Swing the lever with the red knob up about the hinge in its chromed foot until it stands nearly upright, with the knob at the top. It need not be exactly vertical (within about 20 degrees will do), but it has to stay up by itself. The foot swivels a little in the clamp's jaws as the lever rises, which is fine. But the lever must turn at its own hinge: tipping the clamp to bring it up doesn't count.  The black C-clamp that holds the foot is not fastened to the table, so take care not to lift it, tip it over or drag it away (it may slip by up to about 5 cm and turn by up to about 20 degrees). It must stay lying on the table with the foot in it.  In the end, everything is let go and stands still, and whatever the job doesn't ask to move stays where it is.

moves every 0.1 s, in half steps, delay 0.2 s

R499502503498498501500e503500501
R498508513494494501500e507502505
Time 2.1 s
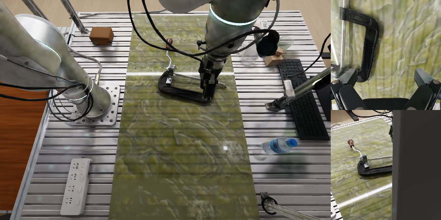C569 R539635325501600498499502600093e431484322

R493516529487488505500e516502509
R486526546480478506500e524504515
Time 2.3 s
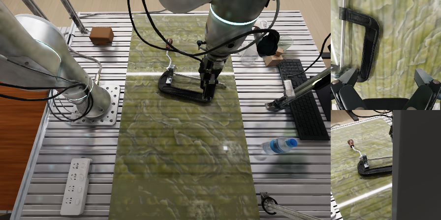C569 R539635325501600497498503600093e432484322

R484534563476472506500e530506522
R482538580472466503500e534506529
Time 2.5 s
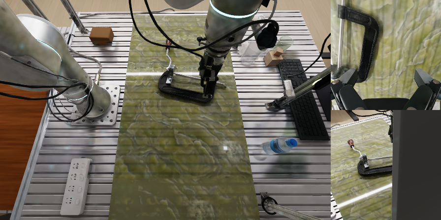C569 R539636327500600491494509599093e433484323

R479540595467458502500e538508537
R477540610465452498500e537510544
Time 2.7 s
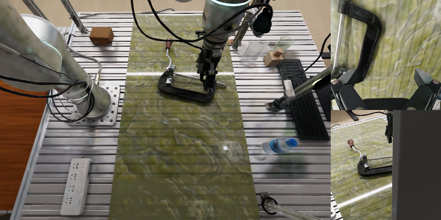C569 R539638333500598482485518597093e436485325

R473542628466448496500e537512553
R466542641468446492500e534514559
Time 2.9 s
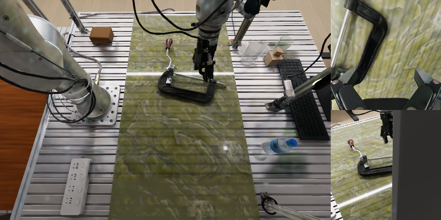C569 R539641341505595470473530591093e439486328

R457540652471442488500e528514565
R447540664474438485500e522516570
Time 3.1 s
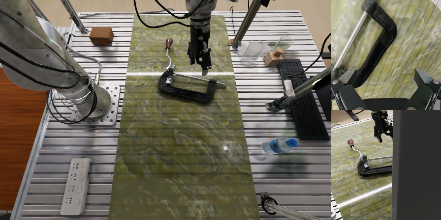C569 R538644353514591461459541582093e443487333

R434540669478438485500e516516573
R418542669483438484500e510518574
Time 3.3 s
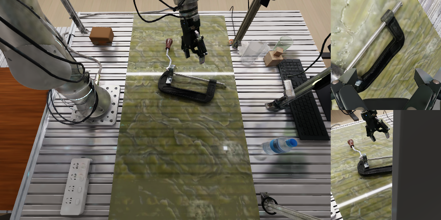C569 R536646368528586456448551568093e445488339

R406540664487440484500e504518571
R394540654491442487500e498518569
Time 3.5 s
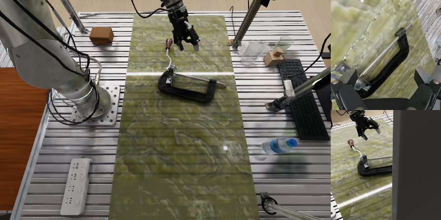C569 R531649385542580458440560553093e447490346

R391538636494446489500e493516563
R395534613497454490500e490514553
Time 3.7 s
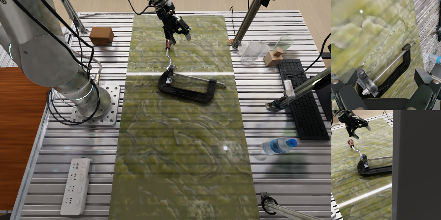C569 R523652401555576465435565538093e447491352

R404530588499462494500e490512544
R425524563498472496500e491510534
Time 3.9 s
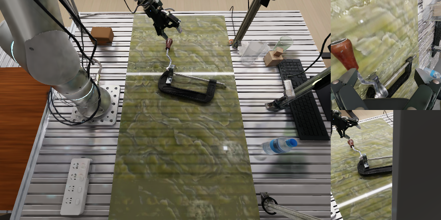C569 R513655415564573475432569526093e446492358

R451516535499484498500e493506522
R478508514499492498500e498504510
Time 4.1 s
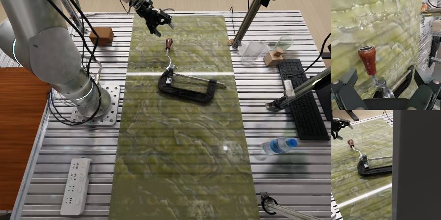C569 R505657423568571483431570518093e445493362

R494504501
R498502496
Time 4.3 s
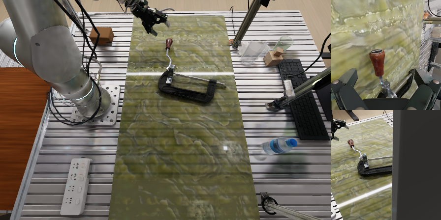C569 R501658426569571486431571515093e445494363

R498502496
hold
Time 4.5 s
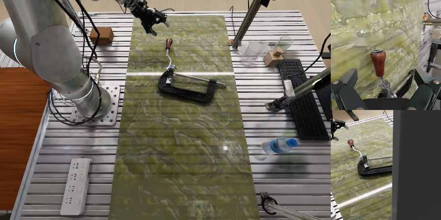C569 R501658426570571486431571514093e445494364

hold
R503512496500500500481
R507522496500502500481
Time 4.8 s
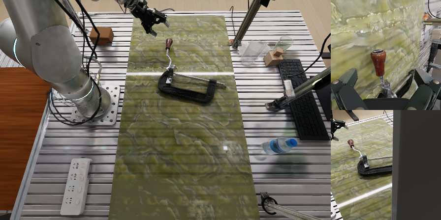C569 R501658426570571486431571514093e445494364

R512530493498502501482
R517530493
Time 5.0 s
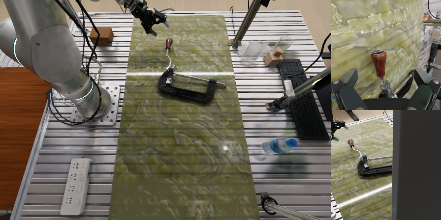C569 R501660427570571487431571514084e445495364

R514520497
R515518494500502500482
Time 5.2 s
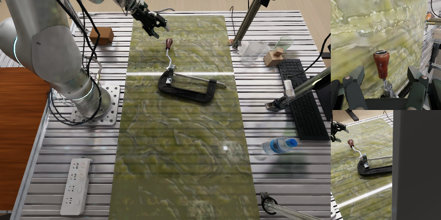C569 R501662426569571486431571514075e447496366

R515518499500502500482
R516518496500502500483
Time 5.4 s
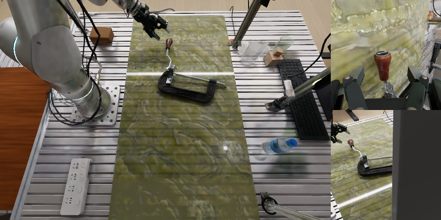C569 R502664426569571486431571514074e448497368

R515516499
R512516498
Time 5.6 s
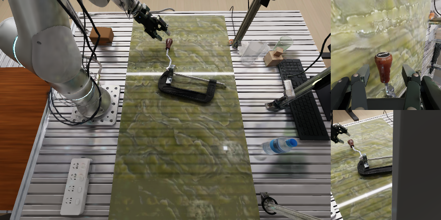C569 R503666425569571486431571514057e449498369

R512514498
R512512498
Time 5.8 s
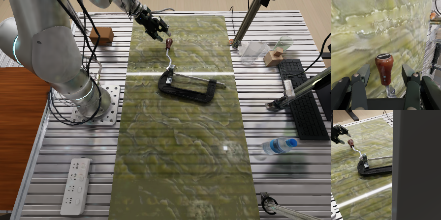C569 R504668425569571486431571514057e450499370

R512510498
R512508498
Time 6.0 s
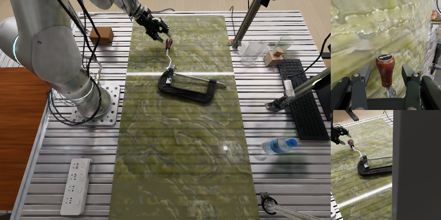C569 R505669425569571486431571514057e450499371

R512508498
R511508499e515508499
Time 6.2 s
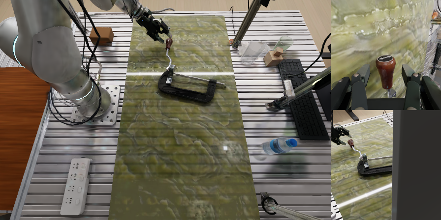C569 R505670425569571486431571514057e451500371

R511506499e515506499
R507506501
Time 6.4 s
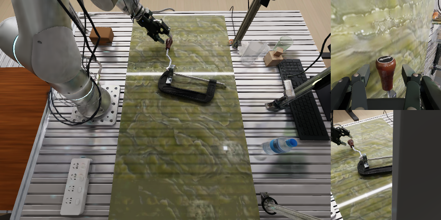C569 R506671425569571486431571514057e452501371

R505504504
R504504503
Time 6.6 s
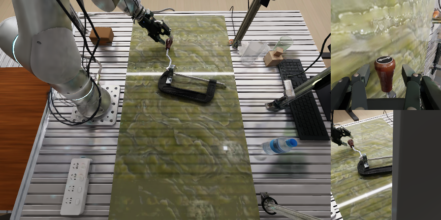C569 R507671424569571485431571514057e453501371

R505504502
R507504501
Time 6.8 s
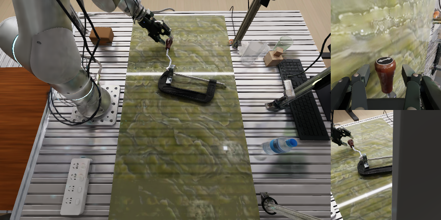C569 R507672424569571485431571514057e453501371

R509506500
R509504500
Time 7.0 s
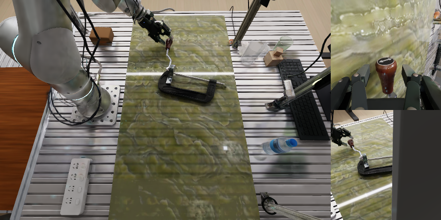C569 R507672424569571486431571514057e454502372

R509504500
R509504500
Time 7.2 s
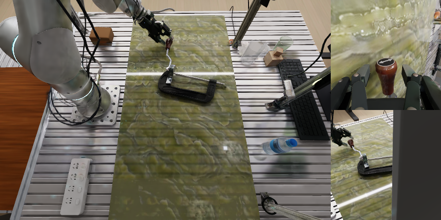C569 R508673424569571486431571514057e454502372

R509504500
R509504500
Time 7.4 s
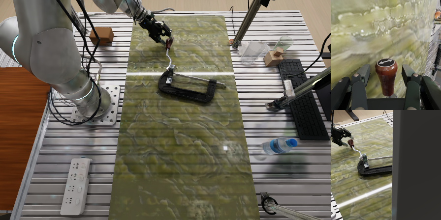C569 R508673424569571486431571514057e454502372

R507504501
R507502501
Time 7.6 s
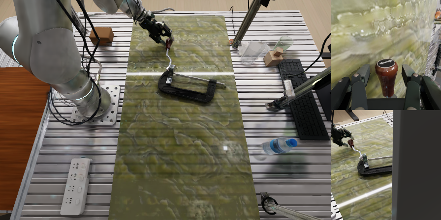C569 R508674424569571486431571514057e455503372

R504500500
R504500500
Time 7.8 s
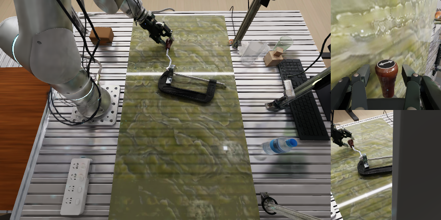C569 R509674424569571485431571514057e455503373

R504500500
R504500500
R504500500
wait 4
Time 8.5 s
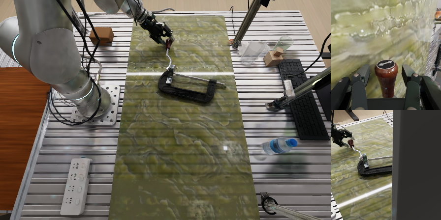C569 R509674424569571485431571515057e455503373

hold
R500500500500500500460
R500500500500500500460
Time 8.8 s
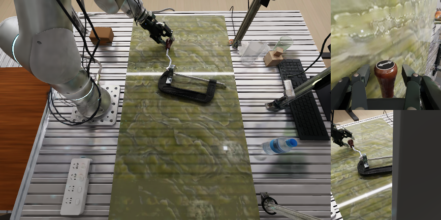C569 R509674424569571485431571515057e455503373

R500500500500500500460
R500500500500500500460
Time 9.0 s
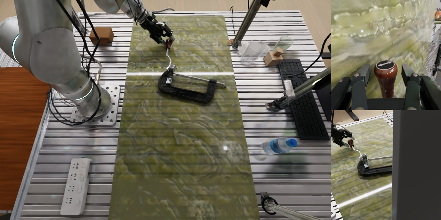C569 R509674424569571485431571515048e455503373

R500500500500500500460
R500500500500500500460
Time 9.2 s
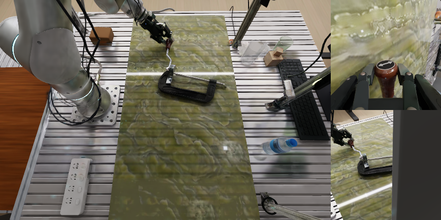C569 R509674424569571485431571515041e455503373

hold
hold
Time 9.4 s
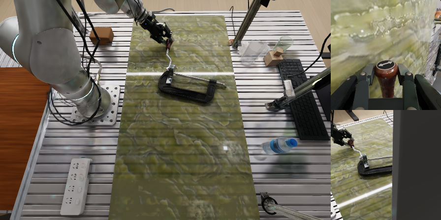C569 R509674424569571485431571515041e455503373

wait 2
R500492500500506500490
R500482500500512500490
R498468501501520502490
R496458505501526502490
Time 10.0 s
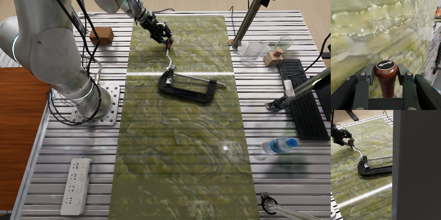C569 R509674423568571483431571517041e455503373

R495446507505532504490
R492438511506536508490
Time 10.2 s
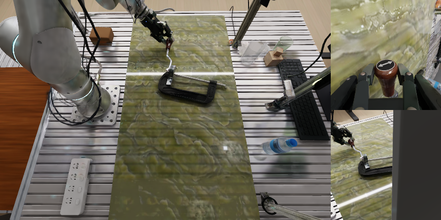C569 R509671421566571477432570522041e453502372

R493432508509536509490
R495432507512534510490
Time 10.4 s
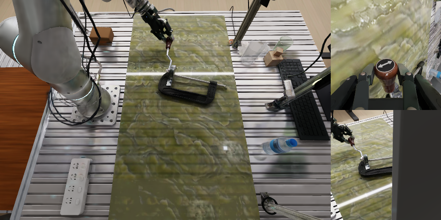C569 R509666420561573469434568531041e452501371

R494434501516530512490
R495434496518528513490
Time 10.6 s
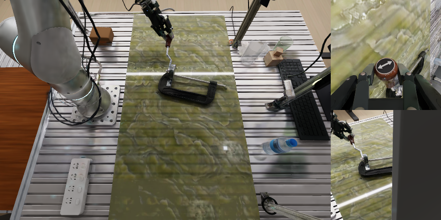C569 R508661418554576462436565541041e451499368

R493434488519526515490
R492436481519524515490
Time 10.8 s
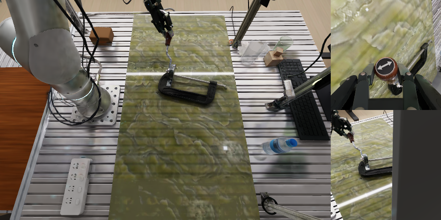C569 R507656417546580460438560550041e449496363

R492438477519520515490
R494442476521516514490
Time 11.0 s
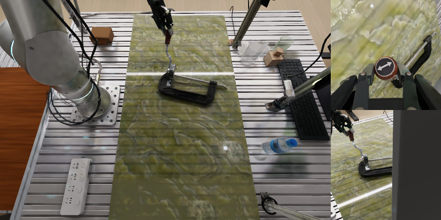C569 R506650414537584461440554559041e447493357

R494444472520516512490
R492448468520514512490
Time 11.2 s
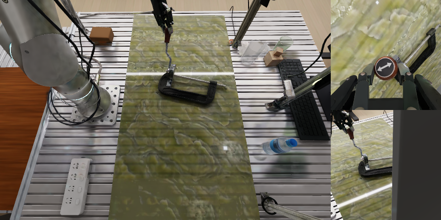C569 R505645412530589464441546566041e444490349

R491452466521512514490
R491454466523510513490
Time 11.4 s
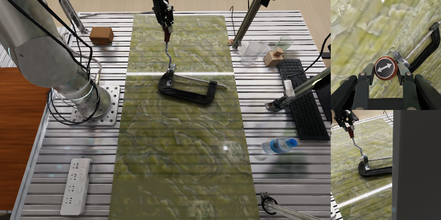C569 R505641408523592469442539572041e440487342

R492458468522508511490
R492462468519508510490
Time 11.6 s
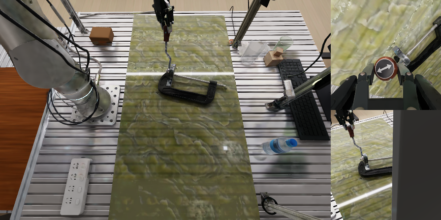C569 R504637405517595475443530576041e435485336

R492466468518506508490
R495468469518506508490
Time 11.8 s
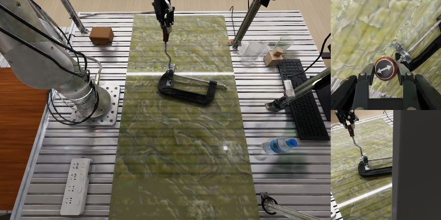C569 R503633402512598481443522579042e430484330

R496474471514504506490
R499478473512504505490
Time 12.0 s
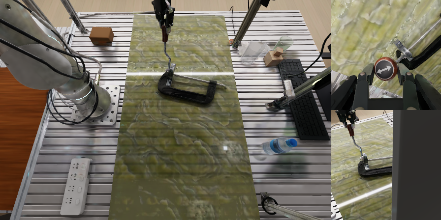C569 R502631399508599487444515581042e424483326

R496484475509502504490
R497484474510504506490
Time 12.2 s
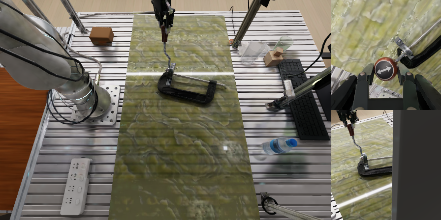C569 R501628396505600492444510582042e420483323

R496486471510502506490
R497488472510504506490
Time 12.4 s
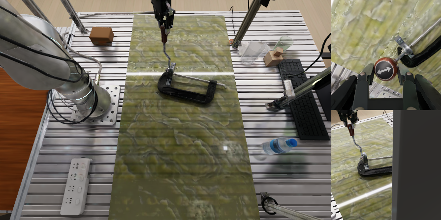C569 R501627394503600495444506583042e417483322

R496488471510504506490
R496490471510502506490
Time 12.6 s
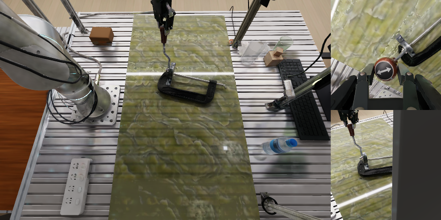C569 R500626392501600499444502583042e414483320

R496490471510502506490
R496492471508502507490
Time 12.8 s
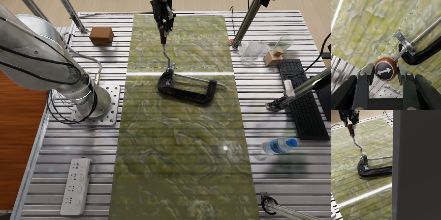C569 R499625390499600502444497583042e411483319

R495492469510502506490
R496494471510502506490
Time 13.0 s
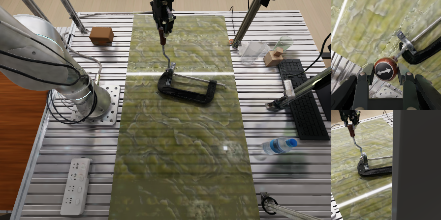C569 R499624387496600506444493582042e409483318

R496496471508502507490
R495496473507502505490
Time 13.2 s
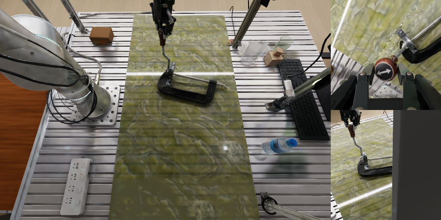C569 R498623385494599509444489582042e407483317

R495498473507502505490
R494498476505502504490
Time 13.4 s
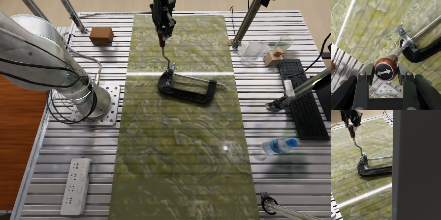C569 R498623383492599512444486581042e406483317

R497500481504502503490
R496500484504500503490
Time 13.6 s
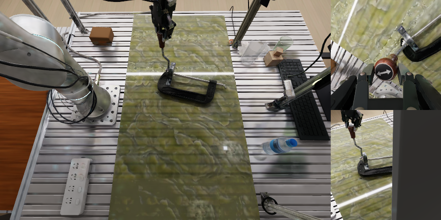C569 R497622381491599514444483581042e404483316

R496502484505500504490
R496502484505500504490
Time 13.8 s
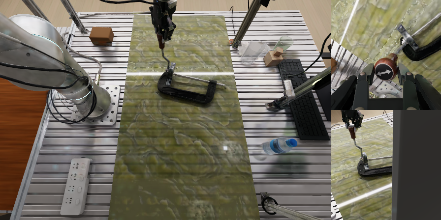C569 R497622379490598515444482581042e404483316

R496502484
R494500485502502504490
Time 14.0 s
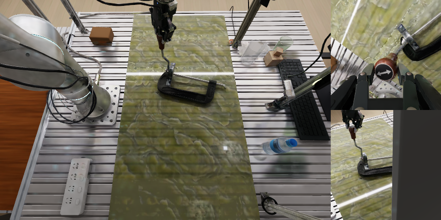C569 R497622378489598517444480580042e403484316

R494502485505500504490
R495502487
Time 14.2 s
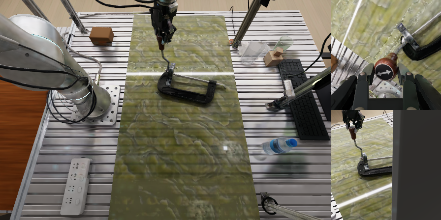C569 R497622377488598518444479580042e403484316

R496502488
R495502491502500504490
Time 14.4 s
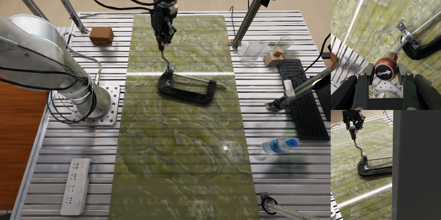C569 R497622376487597519444477579042e403484316

R495502491
R496502493
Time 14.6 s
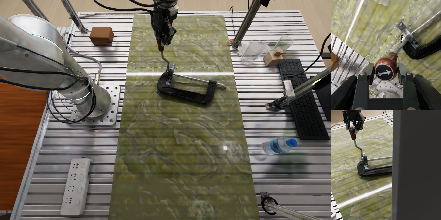C569 R496622375486597520444476579041e403484316

R496502493503500501490
R495502491
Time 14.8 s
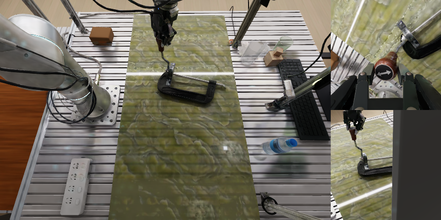C569 R496622374486597520444475579041e403484316

R495502491504500503490
R495502491
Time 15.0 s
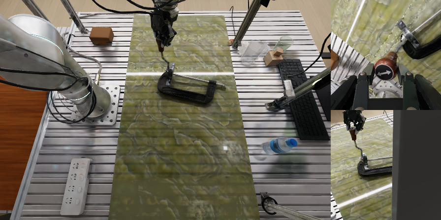C569 R496622374486597521444475579041e403484316

R496502493
R494502494
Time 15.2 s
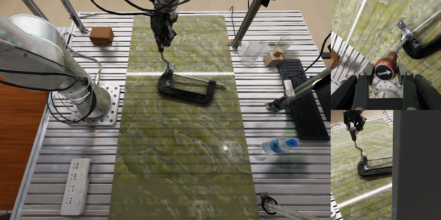C569 R496622373485596522443474578041e402484316

R496502493502500504490
R495502491
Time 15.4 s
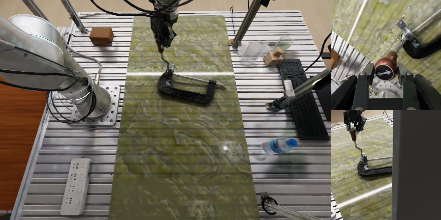C569 R496622373485596522444473578041e402484316

R496502493
R496502497
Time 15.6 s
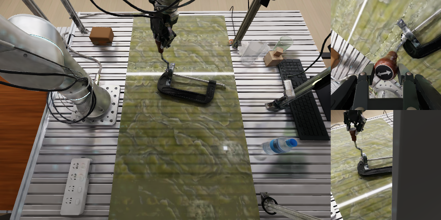C569 R496622372484596523444472578041e403484316

R496502497
R496502497
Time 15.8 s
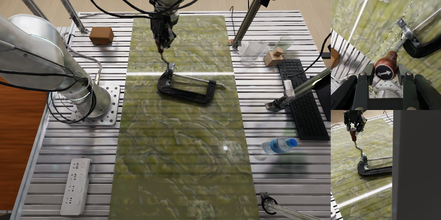C569 R496622372484596523444472578041e403484316

R496502497
R496502497
R496502497
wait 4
R498500501501500502533
R498500501501500502533
R500496500500500500533
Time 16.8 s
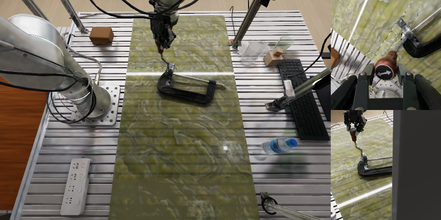C569 R495622372484596523444472578041e403484316

R503490501500500500526
R508460498501500497512
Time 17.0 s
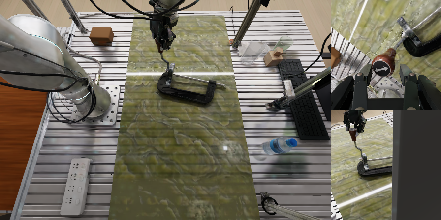C569 R495622371483596523444471578056e403484316

R514432497
R525402496
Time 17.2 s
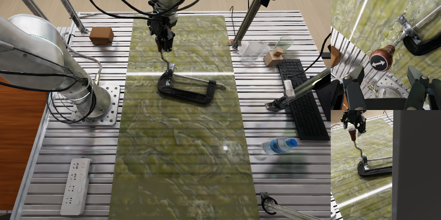C569 R494622371482596523445471578075e402484316

R528390497
R528424501
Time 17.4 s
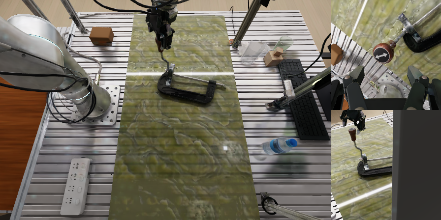C569 R493616370481596523445471578075e399484315

R524462507
R509490504
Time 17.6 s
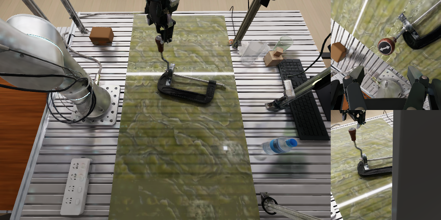C569 R495607369482596523445471578075e396485314

R505494504
R505494504
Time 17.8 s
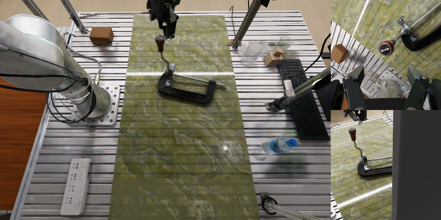C569 R496605369483596523444471578075e396485314

R505494504
R505494504
R505494504
R505496504
R504498503
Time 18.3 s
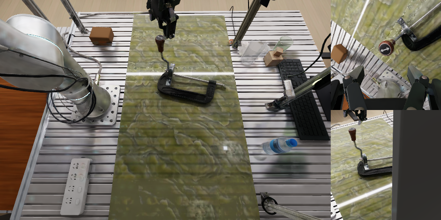C569 R496604369483596524444471578075e396485314

hold
hold
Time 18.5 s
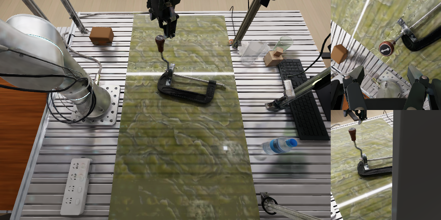C569 R496604369483596524444471578075e396485314

hold
hold
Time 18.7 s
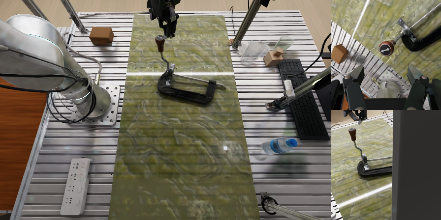C569 R497604369484596524444471578075e396485314

hold
hold
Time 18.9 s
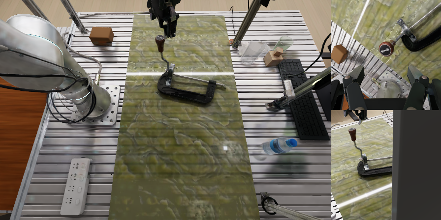C569 R497604369484596524444471578075e396485314

hold
hold
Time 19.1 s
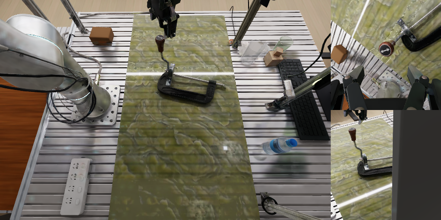C569 R497604369484596524444471578075e396485314

hold
hold
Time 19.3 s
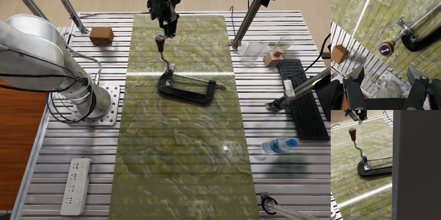C569 R497604369484596524444471578075e396485314

hold
hold
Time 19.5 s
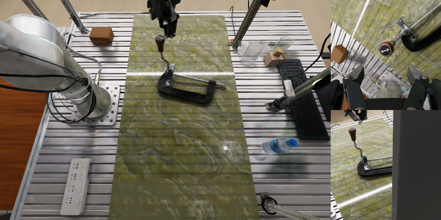C569 R497604369484596524444471578075e396485314

done
